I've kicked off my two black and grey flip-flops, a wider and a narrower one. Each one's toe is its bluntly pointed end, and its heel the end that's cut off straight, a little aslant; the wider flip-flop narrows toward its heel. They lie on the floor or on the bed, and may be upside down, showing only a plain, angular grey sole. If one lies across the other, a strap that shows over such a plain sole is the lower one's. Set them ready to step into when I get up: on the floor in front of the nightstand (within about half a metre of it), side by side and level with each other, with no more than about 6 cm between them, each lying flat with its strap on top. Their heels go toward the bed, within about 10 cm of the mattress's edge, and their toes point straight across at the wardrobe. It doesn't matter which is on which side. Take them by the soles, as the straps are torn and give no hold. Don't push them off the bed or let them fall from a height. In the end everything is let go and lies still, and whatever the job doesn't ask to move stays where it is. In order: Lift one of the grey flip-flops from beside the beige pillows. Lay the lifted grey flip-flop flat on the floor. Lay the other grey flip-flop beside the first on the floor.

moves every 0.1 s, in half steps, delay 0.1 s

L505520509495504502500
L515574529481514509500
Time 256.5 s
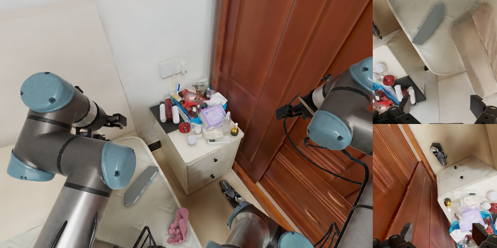C549 R586630370496589546400498495087 L431627360495588547400499493088

L529656551459530518500
L542748561437546526500
L536720550443542522500
L540778534429552525500
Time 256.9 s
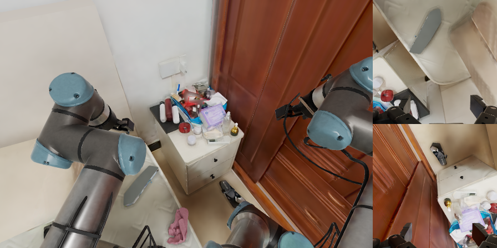C549 R586630370496589546400498495087 L434642365494594535400492503088

L527710517446540517500
L527760495432550519500
L523792464419558518500
L517740464434548514500
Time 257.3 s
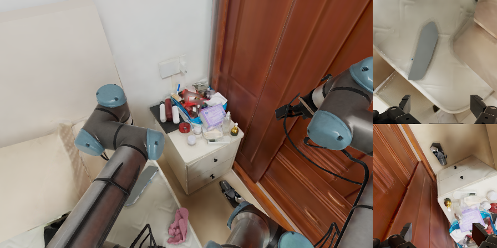C549 R586630370496589546400498495087 L438672368490599511404487525088

L511748437429550511500
L504722425433544507500
L500684428443538504500
L498630442459526503500
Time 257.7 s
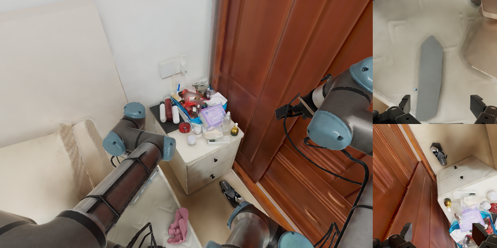C549 R586630370496589546400498495087 L439702362484597484412493548088

L498580462475516502500
L498542479487508500500
L501520489493504501500
L500510496
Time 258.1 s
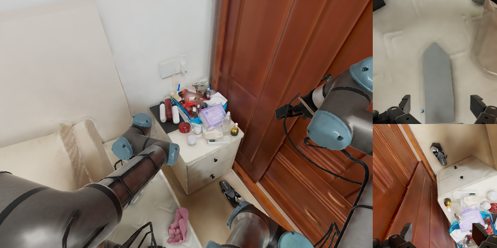C549 R586630370496589546400498495087 L439714357481594473417499556088

L501504498
hold
hold
hold
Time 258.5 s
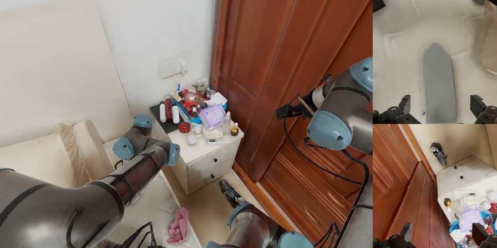C549 R586630370496589546400498495087 L439715356480594471417500556088

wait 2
L498510504
L499520506
L498530508501498498500
L498538508
L498544510
L498546508501496498500
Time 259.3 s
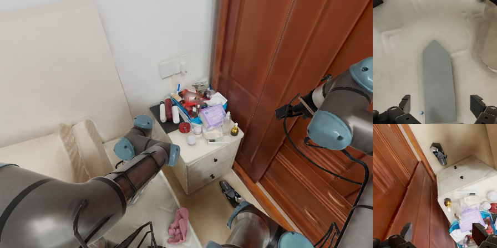C549 R586630370496589546400498495087 L439718357481594472417500556088

L497546505
L498546504
L499546502
L499546502
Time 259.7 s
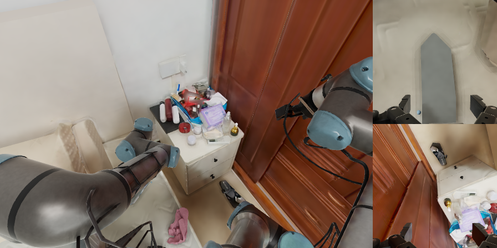C549 R586630370496589546400498495087 L439724358481594472417500555088

L500544500
L500540500
L499534497
L499528497
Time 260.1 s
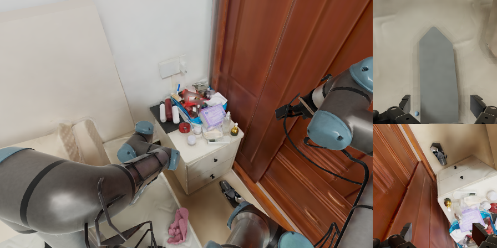C549 R586630370496589546400498495087 L439729358482594472416500555088

L499520497500500500460
L499512497500500500460
L500508500500500500460
L500504500
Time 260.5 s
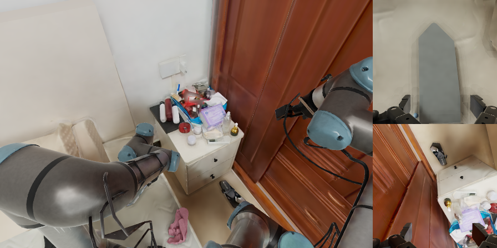C549 R586630370496589546400498495087 L439731358482594472416500555082

L500502500500500500460
L500502500500500500460
L499502497500500500460
L499502497500500500460
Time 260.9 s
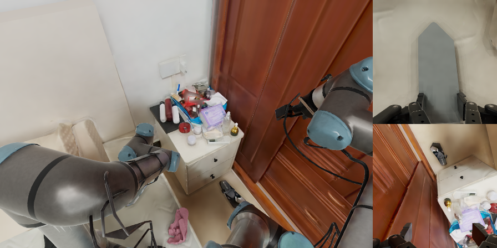C549 R586630370496589546400498495087 L439731358482594472416500555051

L499500497500500500460
L501500498
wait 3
L504492491
L508484482
L514478474
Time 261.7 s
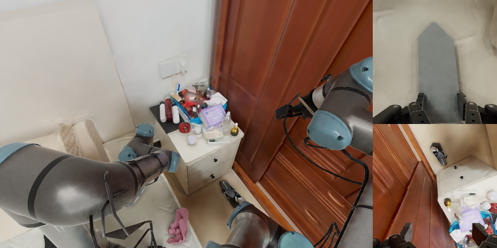C549 R586630370496589546400498495087 L439732358481594472416500555051

L514478475
L514474474
L515472472
L516470470
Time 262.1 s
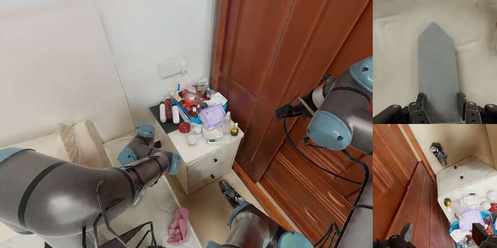C549 R586630370496589546400498495087 L440729355481594472416500555051

L514474474
L517474473
L517472473
L518470471
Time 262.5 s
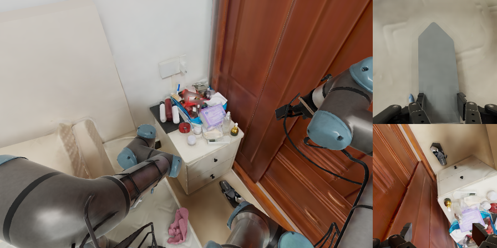C549 R586630370496589546400498495087 L442726352481594472416500555051

L514474474
L515474472
L515472472
L519470469
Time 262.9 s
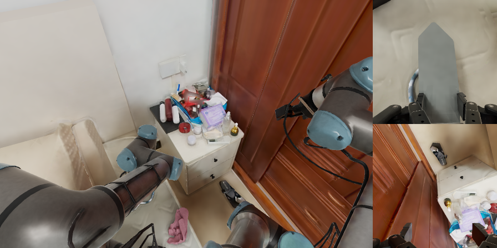C549 R586630370496589546400498495087 L444723348481594472416500555051

L516474474
L517474473
L515472472
L517470468
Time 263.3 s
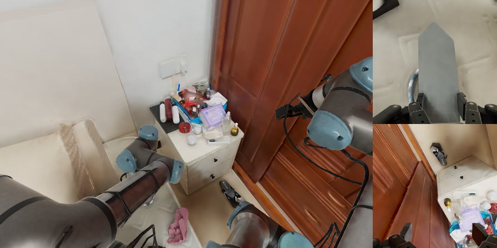C549 R586630370496589546400498495087 L446720345481594472416500555051

L514474474
L511482481
L508488488
L503494493
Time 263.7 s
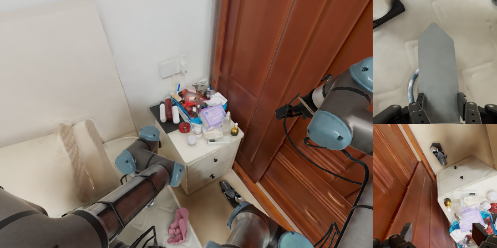C549 R586630370496589546400498495087 L448717342481594472416500555051

L502496496
L501496498
hold
hold
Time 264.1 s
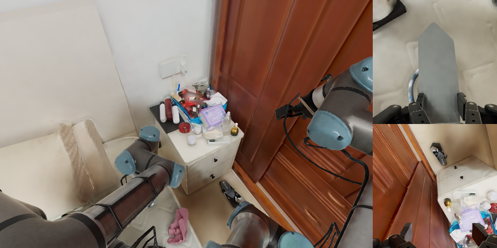C549 R586630370496589546400498495087 L448717341481594472416500555051

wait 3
L505500503499502497490
L520496505499506488490
L540490509497512477490
L565482517495520463490
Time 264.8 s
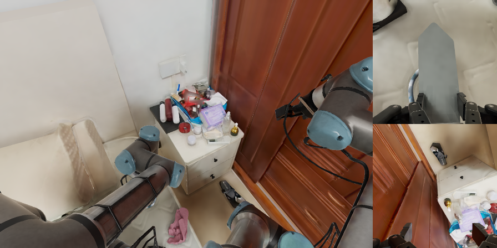C549 R586630370496589546400498495087 L449716341483594472417502556051

L590472524497530448490
L613458532500540434490
L631442541505548423490
L642426550511554415490
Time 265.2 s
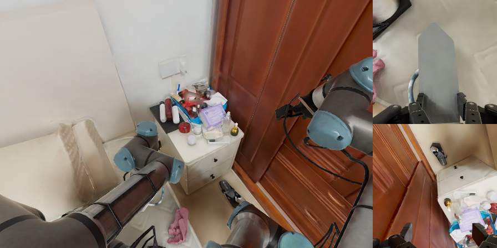C549 R586630370496589546400498495087 L459713344498596471425518564051

L648408557518558409490
L646394561525560408490
L641382563531560409490
L629376559536558413490
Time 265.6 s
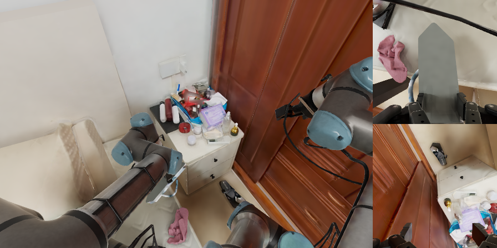C549 R586630370496589546400498495087 L476703350527593474453537580051

L615376557539554419490
L596384549539546430490
L576400541536538442490
L555424530528528458490
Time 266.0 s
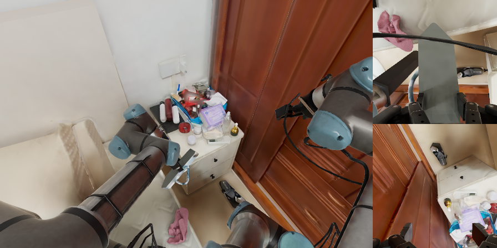C549 R586630370496589546400498495087 L490689357552583478485534593051

L533450520519518473490
L518470513511510485490
L510486507506506492490
L505494504
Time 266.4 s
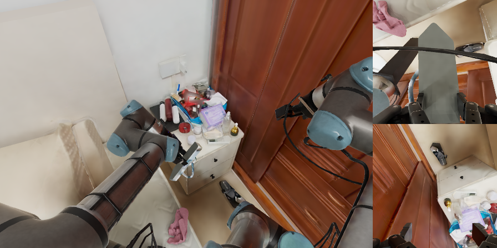C549 R586630370496589546400498495087 L496681359561577480498526596051

hold
hold
L512506497495502496490
L543520487481508485490
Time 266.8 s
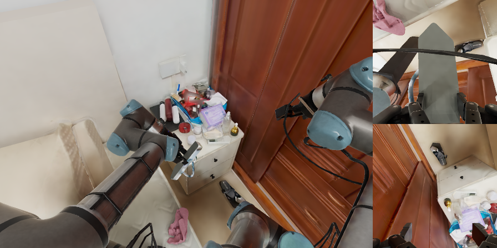C549 R586630370496589546400498495087 L496681360562576480500526597051

L584534475464512468490
L621546468448516454490
L640552468438514443490
L639550476438510443490
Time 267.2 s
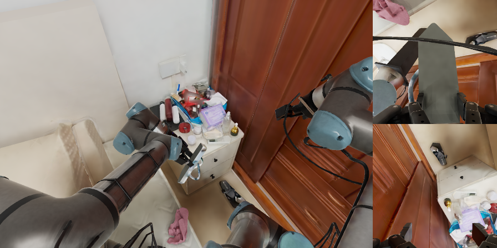C549 R586630370496589546400498495087 L504684358569565469507537593051

L613540484447504452490
L577528491462502467490
L546518497478500481490
L523510497487500490490
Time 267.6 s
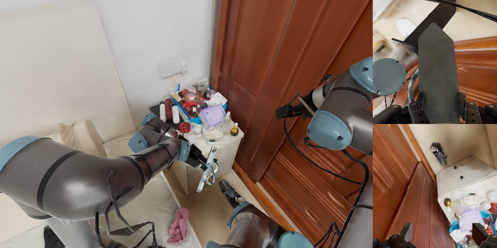C549 R586630370496589546400498495087 L519689355579541454520553582051

L512506499494500495490
L505502498
hold
hold
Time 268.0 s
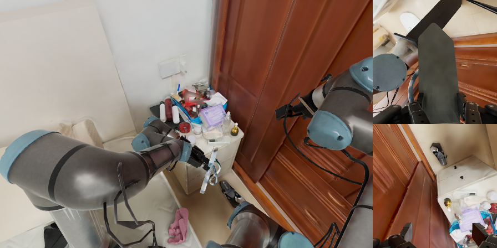C549 R586630370496589546400498495087 L521690355580537453522556580051

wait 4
R500504500
R497516501497494503500
R493534501493488506500
R487556500489480510500
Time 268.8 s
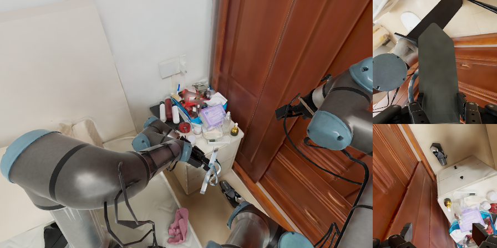C549 R586630370496589546400498495087 L521690355580537453522556580051

R480580500486474516500
R473602496484466521500
R463618494480458528500
R455632488480452533500
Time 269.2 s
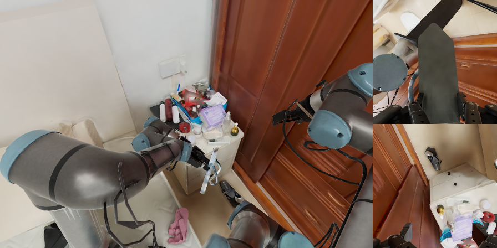C549 R584639370487591540401492485087 L521690355580537453522556580051

R444640483482448540500
R433644478485444546500
R423642471489444552500
R414636467495444559500
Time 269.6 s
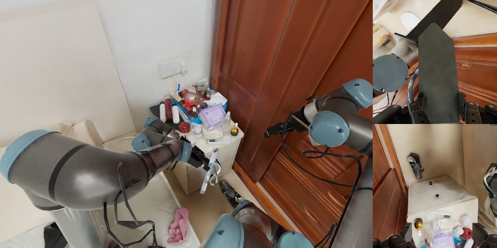C549 R578655368465590527409476466087 L521690355580537453522556580051

R406626461500446566500
R400614458506450569500
R396600459512454574500
R395584460518462575500
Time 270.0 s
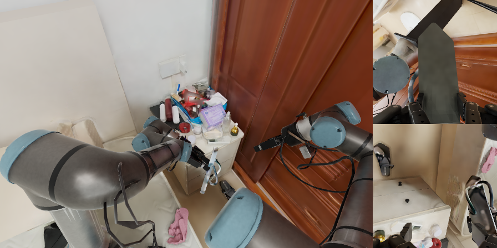C549 R567671364438577515429454447087 L521690355580537453522556580051

R396568463522470576500
R400552465527478576500
R404538469529486575500
R411526474531494572500
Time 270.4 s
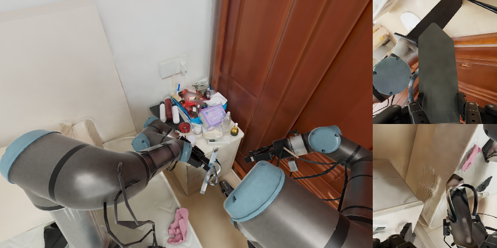C549 R554680359416553510455440434087 L521690355580537453522556580051

R418516482531502567500
R427506486531508563500
R435500492529514555500
R444496496528518550500
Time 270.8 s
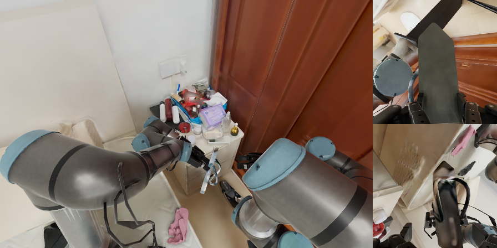C549 R544683357404526513473439425087 L521690355580537453522556580051

R452494500524520544500
R462492502520522538500
R468492503518520533500
R476492504514520526500
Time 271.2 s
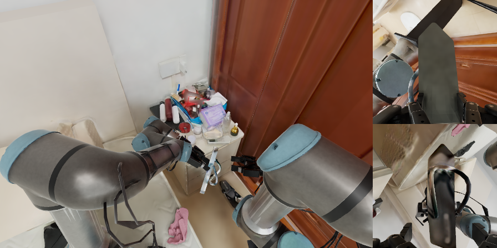C549 R538682356403505522479443421087 L521690355580537453522556580051

R481494502510516520500
R488494503507512514500
R492496503505508509500
R495498502502504505500
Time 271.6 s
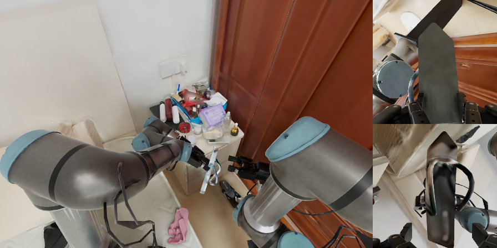C549 R535681357404495529479445419087 L521690355580537453522556580051

hold
hold
hold
hold
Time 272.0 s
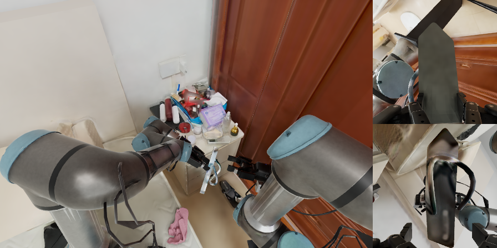C549 R535681357405493530478445419087 L521690355580537453522556580051

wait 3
R484496506502502501500
R448490522502502505500
R412488534502504505500
R401490534502504505500
R421494528
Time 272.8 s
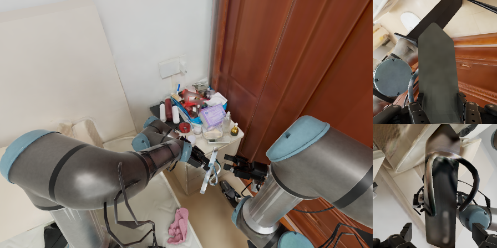C549 R530680359405491531479445419087 L521690355580537453522556580051

R446498517
R472500509
R487500505
R494500504
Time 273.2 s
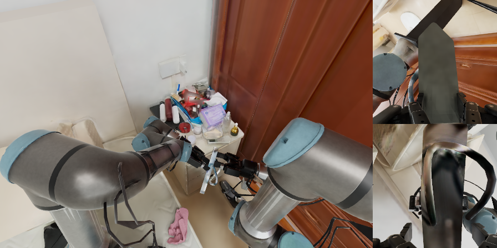C549 R522680361406490532479445419087 L521690355580537453522556580051

hold
hold
hold
R502498501500500500460
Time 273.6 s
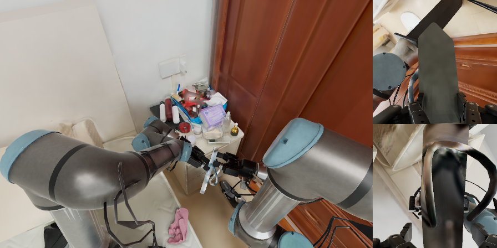C549 R521680362406490532478445419087 L521690355580537453522556580051

R503500499500500500460
R503500499500500500460
hold
R503500499500500500460
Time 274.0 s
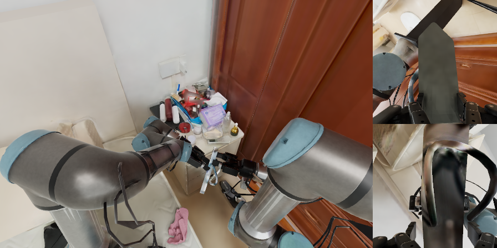C549 R521680362406490532478445419069 L521690355580537453522556580051

R500500500500500500460
R498500499500500500460
R498500499500500500460
R498500499500500500460
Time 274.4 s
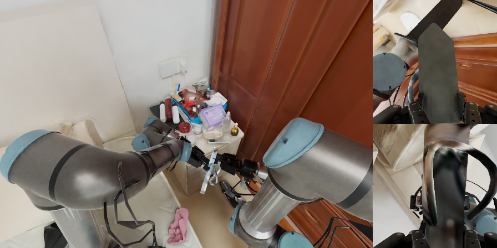C549 R522680362406490532478445419046 L521690355580537453522556580051

R498500499498500499460
R498500499498500499460
hold
hold
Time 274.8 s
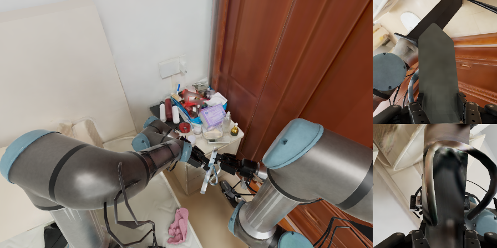C549 R522680362406490532478445419046 L521690355580537453522556580051

hold
hold
hold
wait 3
L500500500500500500537
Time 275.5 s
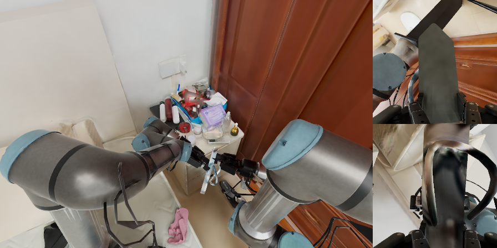C549 R521680362406491533478445420046 L521690355580537453522556580051

L500500500500500500537
L500500500500500500537
L500500500500500500537
L500500500500500500534
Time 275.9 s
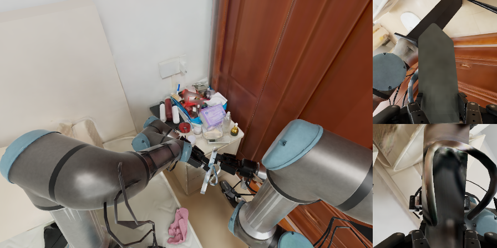C549 R521680362406491532478445420046 L521690355580537453522556580062

L500500500500500500518
hold
hold
hold
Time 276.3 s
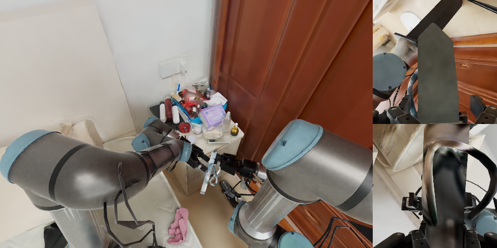C549 R521680362406491532478445420046 L521690355580537453522556580088

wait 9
L488496508499496502500
L455480526495488506500
L406456547488476512500
L350428563479462517500
L298400565470450522500
L259378554463440523500
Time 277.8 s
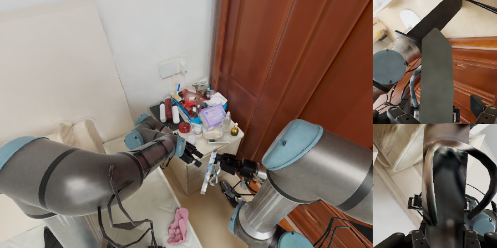C549 R521680362406491532478445420046 L511686360582538458512560579088

L303400535470452517500
L299392511468450516500
L308392491468454512500
L319394476469456510500
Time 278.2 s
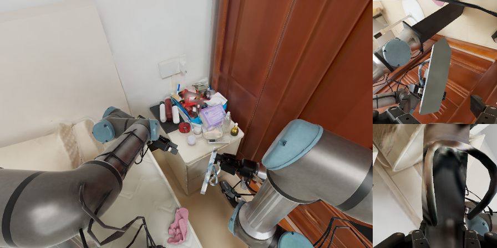C549 R521680362406491532478445420046 L486673365587540471490571570088

L352410472474464508500
L399436475482474505500
L440460481489484504500
L469478490495492502500
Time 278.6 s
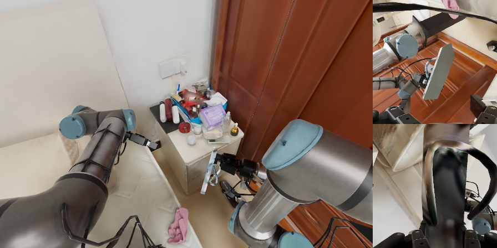C549 R521680362406491532478445420046 L467662363589541481478577559088

L485488493
L493494497
L496496498
hold
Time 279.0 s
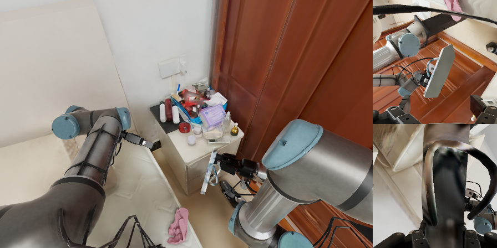C549 R521680362406491532478445420046 L465661362590541482476578557088

hold
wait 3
R499502497500498500490
R494508493503492499490
R487520485502484496490
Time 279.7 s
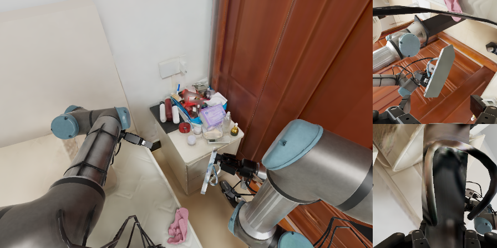C549 R521680362406491532478445420046 L464660362589541482475578557088

R478536477503474495490
R471554467504464491490
R465572457504452486490
R462592449504444482490
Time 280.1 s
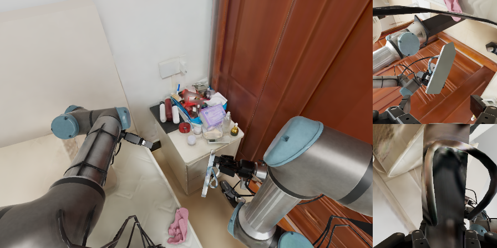C549 R519683359403492523485446417046 L465660362589541482476578558088

R460614444504436478490
R461634440504430471490
R465654438504426467490
R470672440507426461490
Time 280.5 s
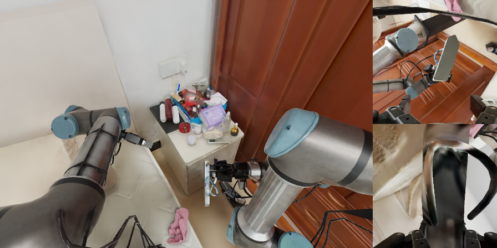C549 R514696353400501498502448414046 L465660362589541482476578558088

R475688444508426455490
R482700452510428450490
R486706463512432446490
R490708473514436445490
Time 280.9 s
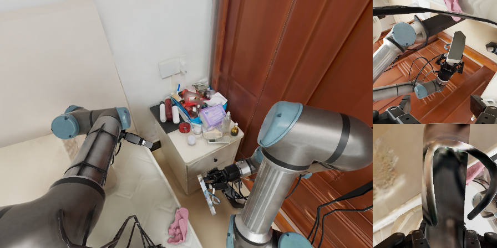C549 R511717346407518468519449416046 L465660362589541482476578558088

R492704483516442446490
R494694493518450447490
R496680500521456450490
R497660507521464455490
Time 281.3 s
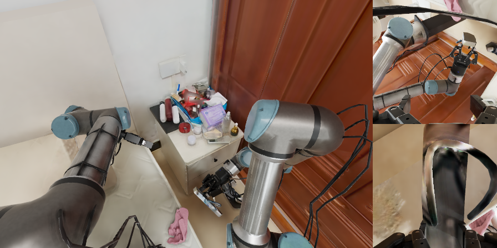C549 R510742343424540448528449419046 L465660362589541482476578558088

R495638511518470462490
R497610512516478470490
R498580510513484477490
R497552507509490486490
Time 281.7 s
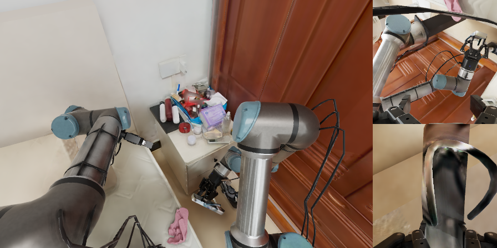C549 R510759344440556443531450419046 L465660362589541482476578557088

R498530504504494491490
R499516502
R500508500
hold
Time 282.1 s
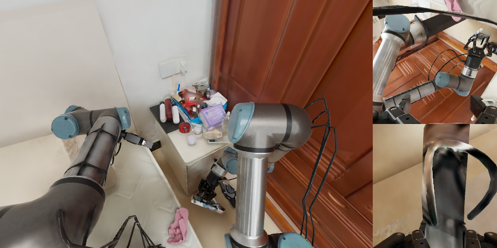C549 R509764345444560442531451419046 L465660362589541482476578557088

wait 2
R499506502
R499520502503496497490
R500542504508492493490
R500568509514486489490
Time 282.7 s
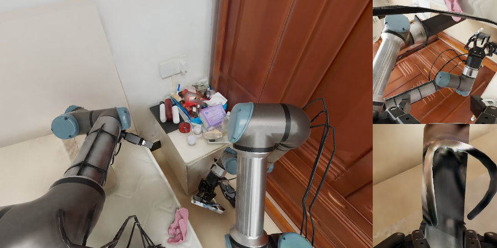C549 R509765345445561442531451419046 L465660362590541482476578557088

R501598512521482483490
R500624515525478479490
R498648519531474475490
R496666522535472472490
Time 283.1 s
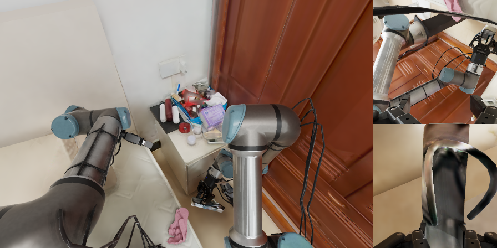C549 R509775346454568444534455418046 L465660362590541482476578557088

R495678526540470470490
R492686527546470468490
R489688528550470468490
R487686527552472469490
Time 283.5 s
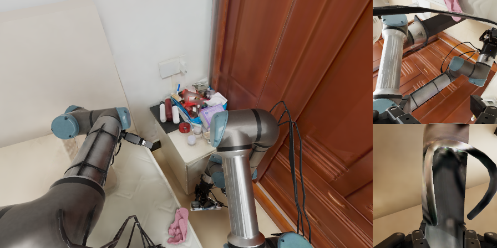C549 R509796349469582451539464415046 L465660362590541482476578557088

R485680524554474470490
R484668521555476472490
R484654517555480477490
R483636512553482480490
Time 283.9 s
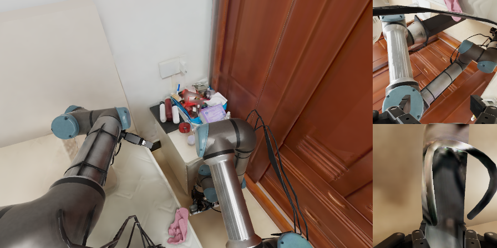C549 R507818352486594468545477414046 L465660362589541482476578557088

R483618508550484483490
R485598504544488485490
R487580500538490489490
R490560498532492493490
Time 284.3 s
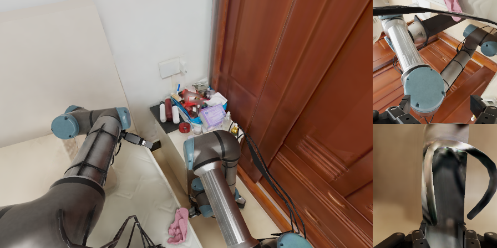C549 R505834353495599487550492414046 L465660362589541482476578557088

R493542497522494495490
R496526498515496496490
R498514499510498498490
R500508500
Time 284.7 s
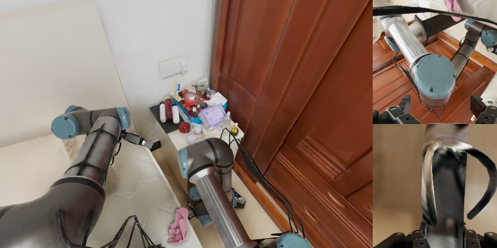C549 R504840353498600498552500415046 L465660362589541482476578557088

hold
hold
hold
hold
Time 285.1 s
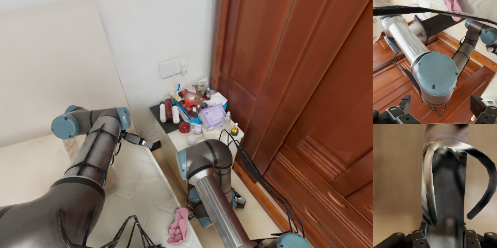C549 R504840353498600500553501415046 L465660362589541482476578557088

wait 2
R500506500
R500514500499500497490
R500520500
R501524498
R501526498502500496490
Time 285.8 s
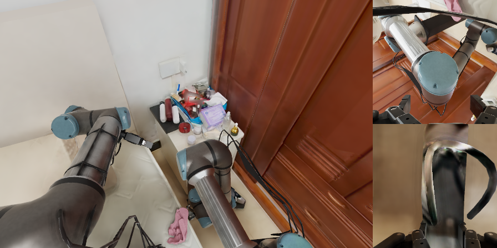C549 R504842353498600500553501415046 L465660362589541482476578557088

R501524498
R501522498
R500520500
R500520500
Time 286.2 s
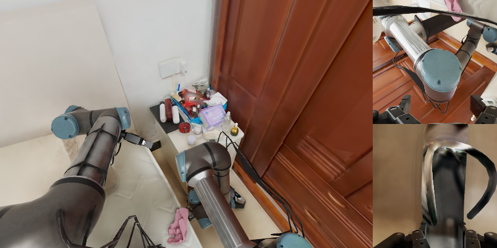C549 R504844353500600501553501415046 L465660362589541482476578557088

R500518500
R500516500501500498490
R500514500
R500512500
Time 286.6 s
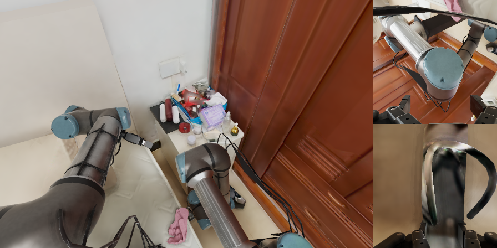C549 R504847353500600501553501415046 L465660362589541482476578557088

R500512500
R500510500
R500510500
R500510500
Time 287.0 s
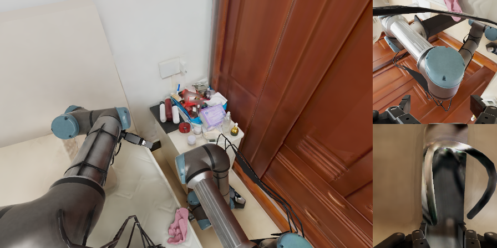C549 R504848353500600501553501415046 L465660362589541482476578557088

R500510500
R501508498
R501508498
R501508498
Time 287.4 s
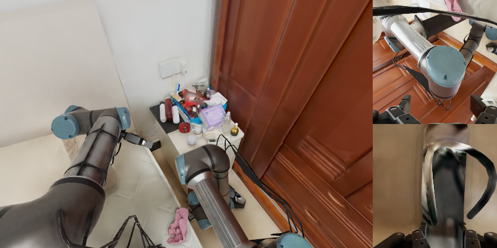C549 R504849353500600501553501415046 L465660362589541482476578557088

R501508498
R500510500
R500510500
R500508500
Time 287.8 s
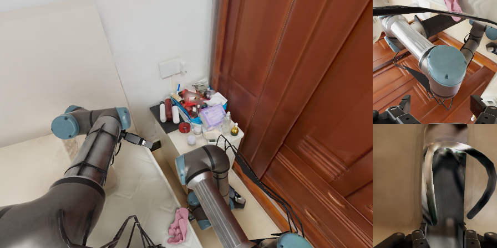C549 R504850353500600501553501415046 L465660362589541482476578557088

R500506500
hold
hold
hold
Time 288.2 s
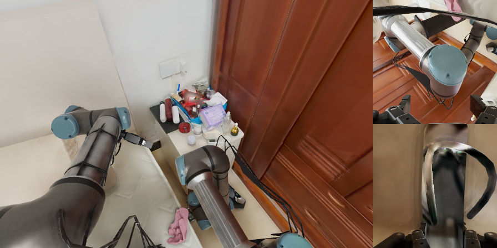C549 R504851353500600501553501415046 L465660362589541482476578557088

R500500500500500500516
R500500500500500500516
R500500500500500500516
R500500500500500500516
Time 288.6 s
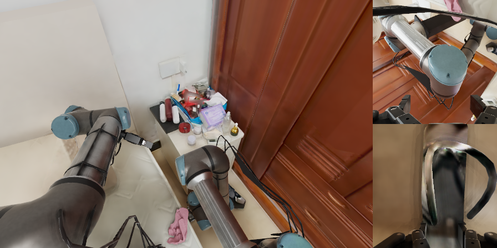C549 R504851353500600501553501415046 L465660362589541482476578557088

R500500500500500500516
hold
hold
hold
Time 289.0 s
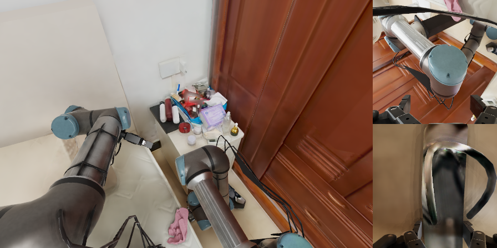C549 R504851353501600501553501415062 L465660362589541482476578557088

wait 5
R500488500
R500476500
R500470500
R499460502500500500525
R499456502500500500525
R499452502500500500525
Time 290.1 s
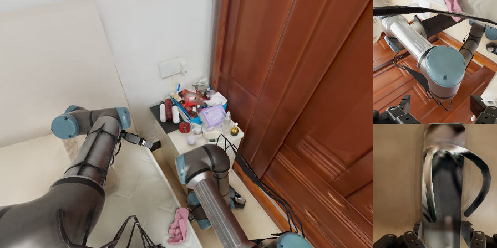C549 R504848353501600501553501415062 L465660362589541482476578557088

R499458502500500500525
R499456502500500500515
R499456502
R500452500
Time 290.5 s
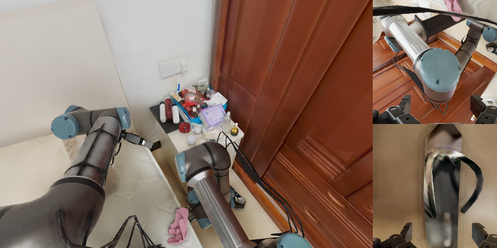C549 R504843353501600501553500415087 L465660362589541482476578557088

R500458500
R500468500
R499480502
R499488502
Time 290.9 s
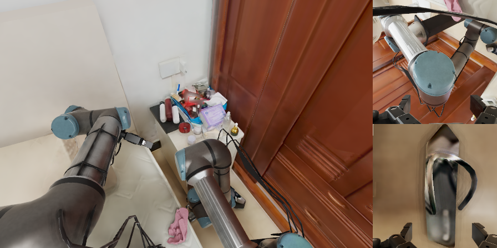C549 R504838353501600501553500415087 L465660362589541482476578557088

R499494502
R499496502
hold
hold
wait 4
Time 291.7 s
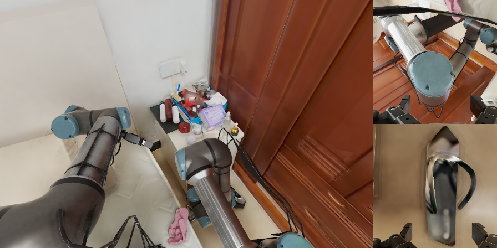C549 R504837353501600501552501415087 L465660362589541482476578557088

R508500506500508500500
R528498526500526500500
R556498555502550501500
R593496585504580502500
R628494605505604503500
R655492618507622503500
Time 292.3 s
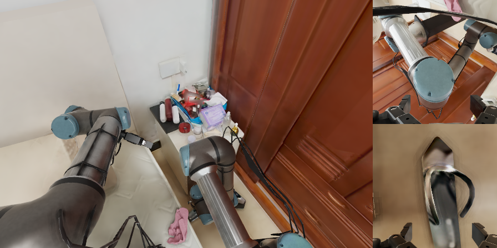C549 R510837358501600501536501407087 L465660362589541482476578557088

R670492618507630503500
R673492606507628503500
R659492589505614503500
R628494566505590503500
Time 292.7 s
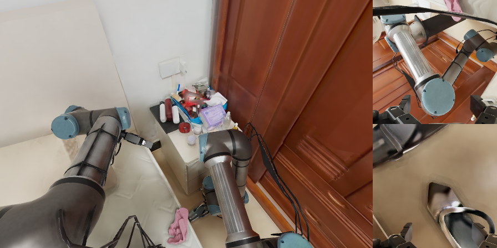C549 R529836372501600504486504401087 L465660362589541482476578557088

R586496542504560502500
R553498524502536501500
R527498513502518501500
R515498507500508500500
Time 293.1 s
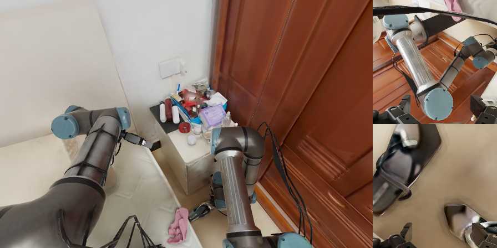C549 R541835378501600505457505410087 L465660362589541482476578557088

R507498503
R505500503
R502500501
hold
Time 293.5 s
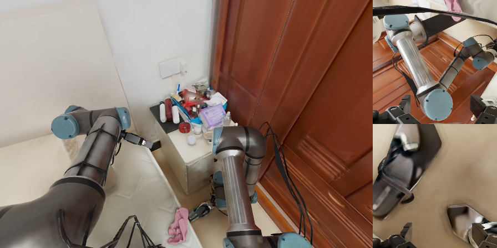C549 R542835379501600505455505411087 L465660362589541482476578557088

hold
R508502512500508500500
R529508538499528502500
R561514574497554503500
R594518607494580504500
R620518626493596506500
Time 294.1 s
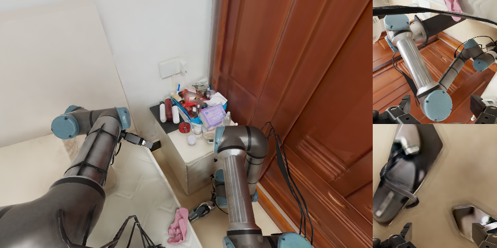C549 R546836383501600504446504416087 L465660362589541482476578557088

R628514627493598506500
R612508607494582504500
R580504574497558503500
R548502544497534501500
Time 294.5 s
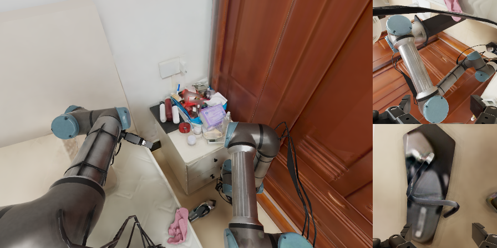C549 R560838397500600501418501442087 L465660362589541482476578557088

R525500522499518502500
R512500512500508500500
R504500506
R502500505
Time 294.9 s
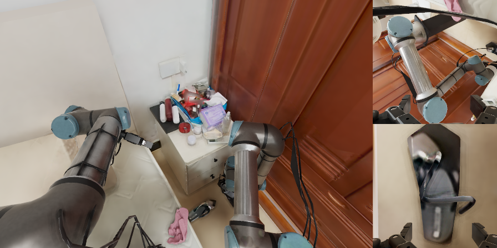C549 R564838401500600500413500452087 L465660362589541482476578557088

hold
hold
hold
hold
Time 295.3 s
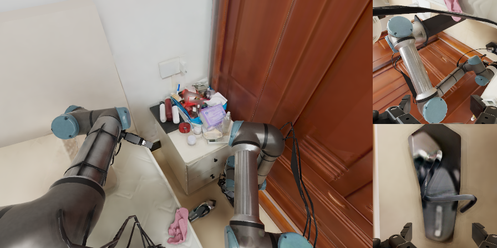C549 R564838401500600500412500452087 L465660362589541482476578557088

hold
R498512499
R499522502
R499532502500498500500
R499542502
R499544502500496500500
R499546502
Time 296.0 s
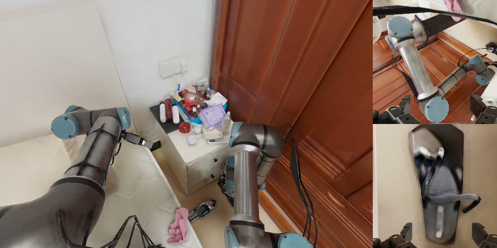C549 R564841402500600500413500452087 L465660362589541482476578557088

R498548499
R498548499
R498546499
R499542497
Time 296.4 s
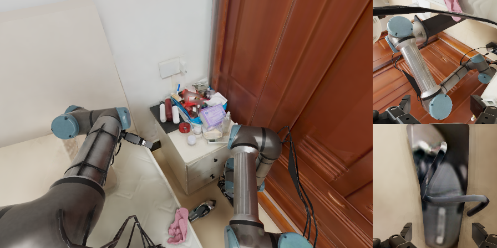C549 R565846402500600500413500451087 L465660362589541482476578557088

R499536497
R499530497
R499520497499500502460
R499514497499500502460
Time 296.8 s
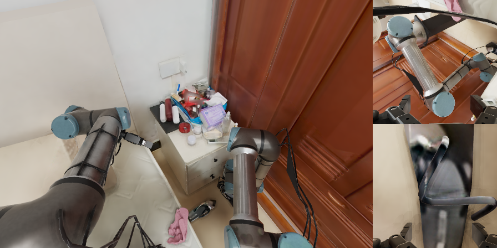C549 R565851402500600500413500450087 L465660362589541482476578557088

R499508497499500502460
R497506497
R498504495498500499460
R498504495498500499460
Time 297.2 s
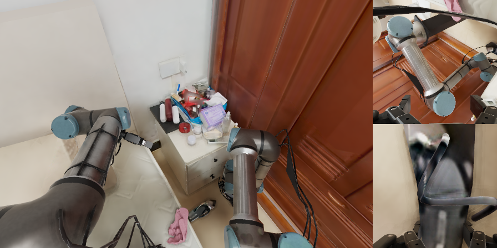C549 R564852403500600500413500450061 L465660362589541482476578557088

R498504495498500499460
R498502495498500499460
R500502496500500500460
R499502497
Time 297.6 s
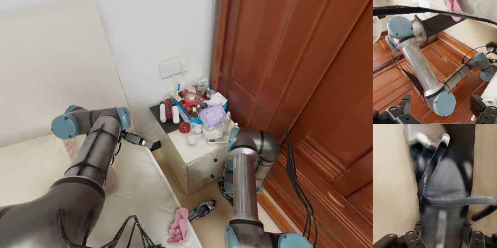C549 R564852403500600500413500450060 L465660362589541482476578557088

R499502497
R499502497
hold
R500488496
R500476496
R500464496
R501464498
R501458503
R502456501
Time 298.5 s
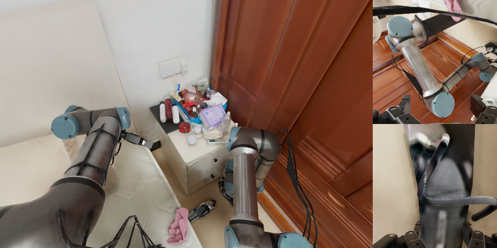C549 R564849402500600500413500450060 L465660362589541482476578557088

R502452501
R502456501
R502454501
R502454501
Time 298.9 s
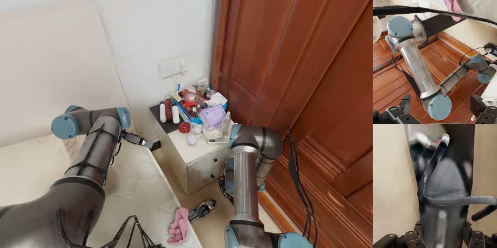C549 R564844401500600500413500450060 L465660362589541482476578557088

R502450501
R502456501
R502466501
R501478503
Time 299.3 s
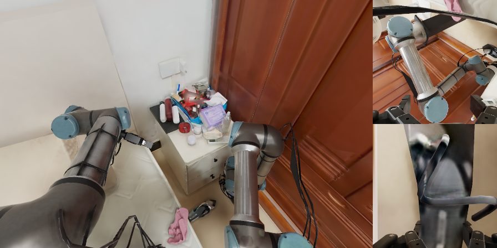C549 R564839401500600500413500450060 L465660362589541482476578557088

R501486503
R501492503
R501494503
R501496503
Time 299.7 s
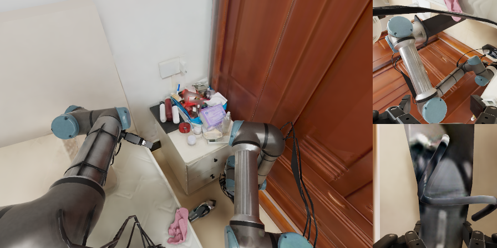C549 R564838401500600500413500450060 L465660362589541482476578557088

R501496503
R501496503
hold
hold
hold
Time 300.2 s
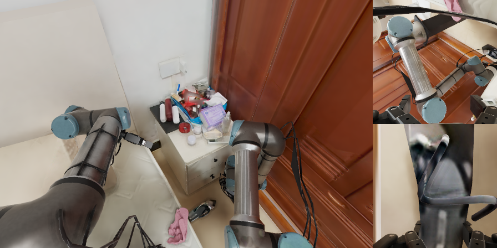C549 R565837401500600500413500450060 L465660362589541482476578557088

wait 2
R495504491500496500490
R482506467504484500490
R462508434509466500490
R440508395513446500490
R426502365516430499490
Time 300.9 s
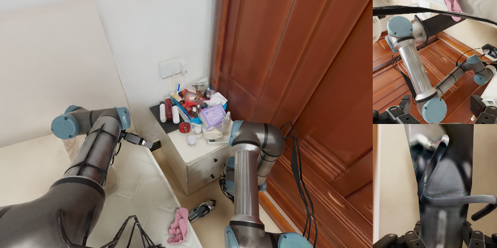C549 R563837399500600502416501445060 L465660362589541482476578557088

R419490346520420496490
R421476342520418496490
R430468355518424495490
R447468385515440496490
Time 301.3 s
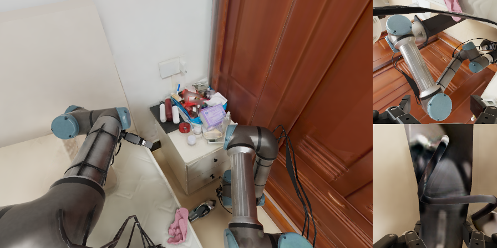C549 R554836382499600510437507423060 L465660362589541482476578557088

R465476422511460496490
R480486453505476498490
R488494474503488499490
R493498486
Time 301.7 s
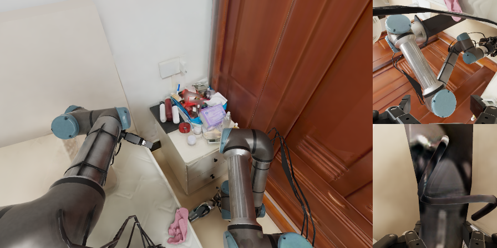C549 R549833372499599515453513412060 L465660362589541482476578557088

R495500491
R497502492
R498502495
R500502496
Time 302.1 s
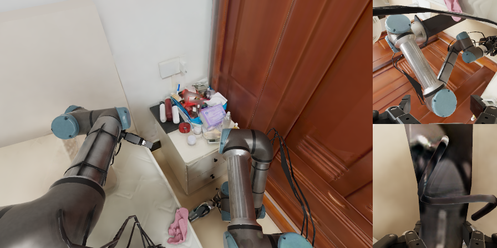C549 R549833371498599515455513412060 L465660362589541482476578557088

hold
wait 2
R488502492498494499490
R453506467495474496490
R409512429492446494490
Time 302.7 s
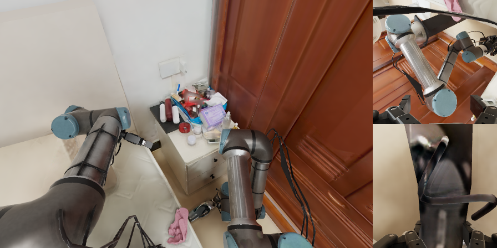C549 R548833370498599515456513411060 L465660362589541482476578557088

R367518382487416490490
R341522339484390486490
R336522306483376485490
R375518341486400487490
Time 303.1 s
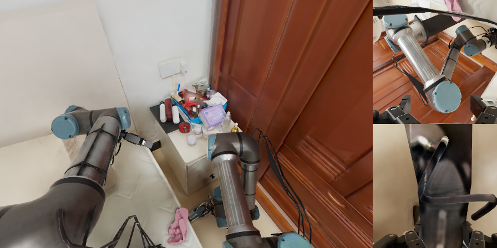C549 R534835358498599510485509402060 L465660362589541482476578557088

R393516336486402487490
R417514350488412488490
R437510374491426491490
R459508408494448493490
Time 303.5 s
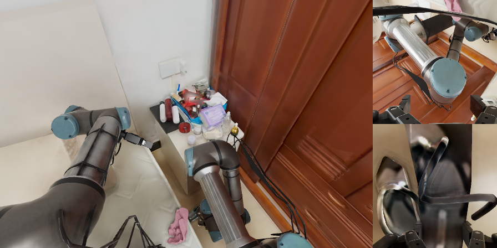C549 R519837338500600504527503404060 L465660362589541482476578557088

R478504443495468496490
R489502471497484497490
R496500485498492499490
R499500493
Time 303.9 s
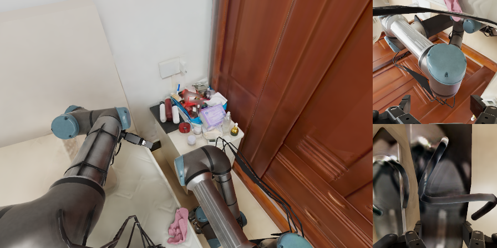C549 R515838330502600502543501410060 L465660362589541482476578557088

hold
hold
hold
hold
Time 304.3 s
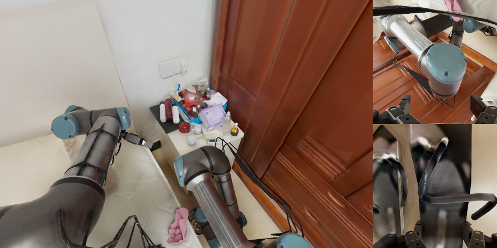C549 R515838329502600501544500410060 L465660362589541482476578557088

hold
R499512502502500496490
R499522502
R499522502504500495490
R499526502504500495490
R499528502504500495490
R498528504504500495490
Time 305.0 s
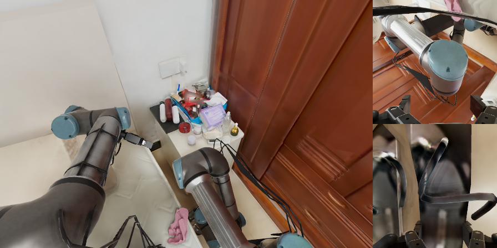C549 R515840329504600502545500410060 L465660362589541482476578557088

R498528504504502495490
R498528504504502495490
R499526502503502495490
R499524502
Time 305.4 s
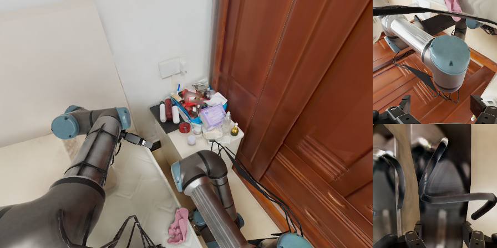C549 R515843329506600504544501410060 L465660362589541482476578557088

R499522502
R499520502
R499518502
R499516502
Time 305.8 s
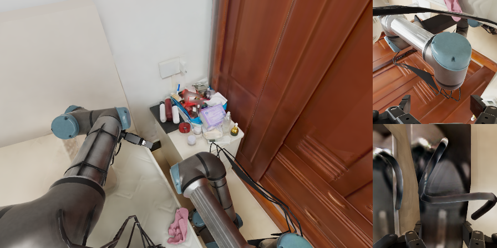C549 R515846329507600504544501410060 L465660362589541482476578557088

R499516502
R499514502
R499512502
R499512502
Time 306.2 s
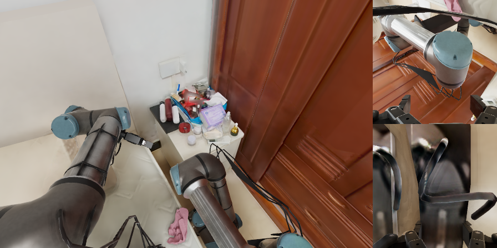C549 R515848329507600504544501410060 L465660362589541482476578557088

R499510502
R499510502
R500510500
R502510501
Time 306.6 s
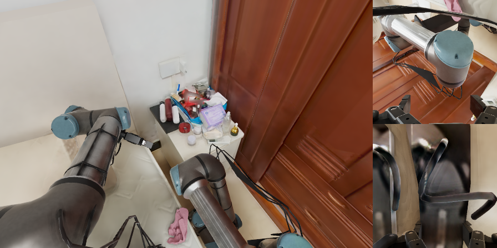C549 R515849329507600504544501410060 L465660362589541482476578557088

R502510501
R501510503
R501508503
R499508502
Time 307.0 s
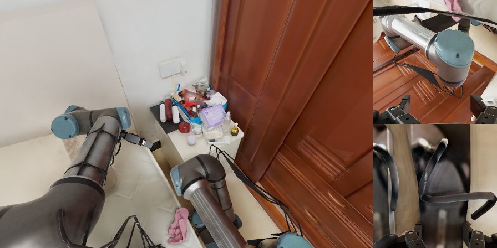C549 R515850329507600504544501410060 L465660362589541482476578557088

R499508502
R499508502
R499508502
R501506503
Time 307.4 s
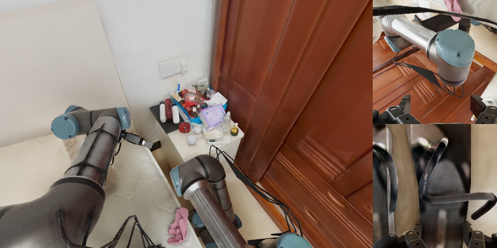C549 R515851329507600504544501410060 L465660362589541482476578557088

R501504503
hold
R501502503501500498516
R501502503501500498516
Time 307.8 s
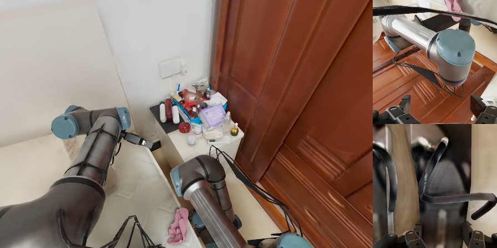C549 R515851329507600504544501410060 L465660362589541482476578557088

R499500502501500498516
R499500502500500500516
R500500500500500500516
hold
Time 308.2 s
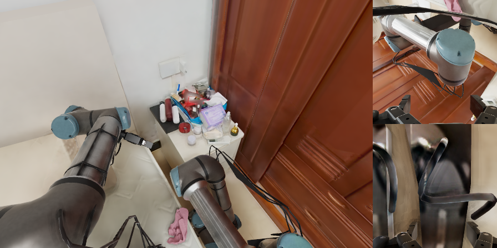C549 R515851329508600505544501410075 L465660362589541482476578557088

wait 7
R500488500
R500476500
R498470499
R497462501500500500512
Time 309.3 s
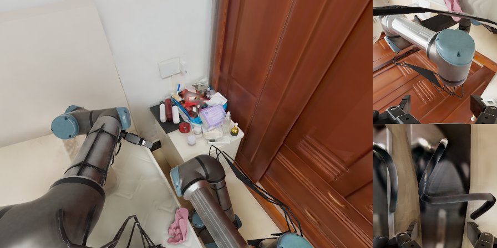C549 R515850329508600505544501410075 L465660362589541482476578557088

R498458499500500500512
R498454499502500501512
R498460499502500501512
R498458499500500500505
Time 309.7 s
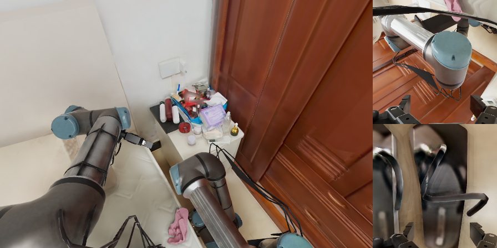C549 R515846329508600505544501410085 L465660362589541482476578557088

R498456499
R500454500
R500460500
R500470500
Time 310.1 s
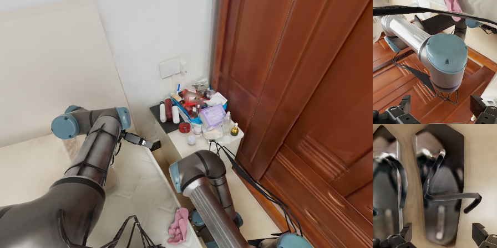C549 R515841329507600505544501410087 L465660362589541482476578557088

R500482500
R500490500
R500496500
hold
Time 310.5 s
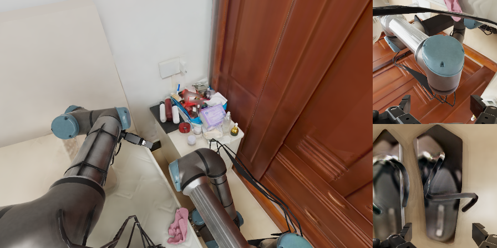C549 R515838329507600505544501410087 L465660362589541482476578557088

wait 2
R498488504
R496456518
R497410536
R498362552
R504322559
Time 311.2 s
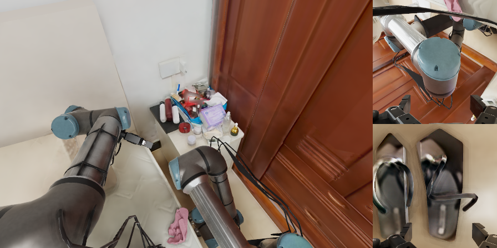C549 R514833331508600505544501410087 L465660362589541482476578557088

R512298554
R520296542
R525314527
R522354515
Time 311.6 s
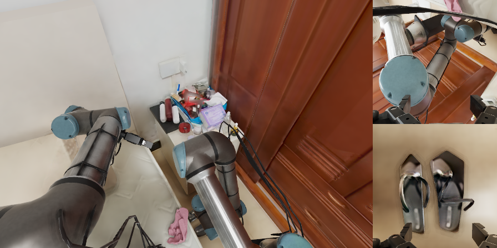C549 R515810338508600505544501410087 L465660362589541482476578557088

R517404506
R511444501
R506472501
R503486499
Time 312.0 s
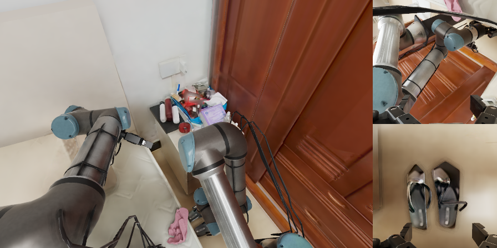C549 R518796339508600505544501410087 L465660362589541482476578557088

R502494501
hold
hold
hold
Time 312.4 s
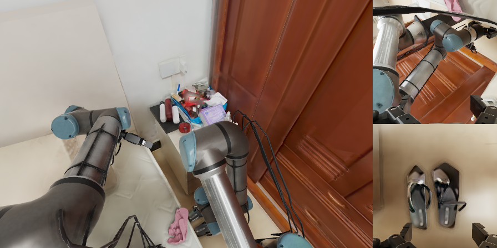C549 R518795339508600505544501410087 L465660362589541482476578557088

hold
hold
hold
hold
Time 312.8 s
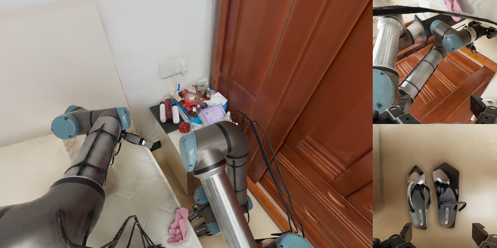C549 R518795339508600505544501410087 L465660362589541482476578557088

hold
hold
hold
hold
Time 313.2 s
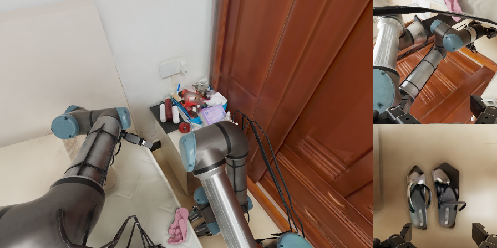C549 R518795339508600505544501410087 L465660362589541482476578557088

hold
hold
hold
hold
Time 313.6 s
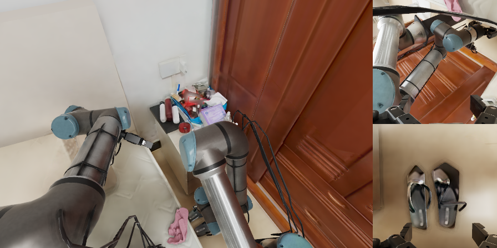C549 R518795339508600505544501410087 L465660362589541482476578557088

done
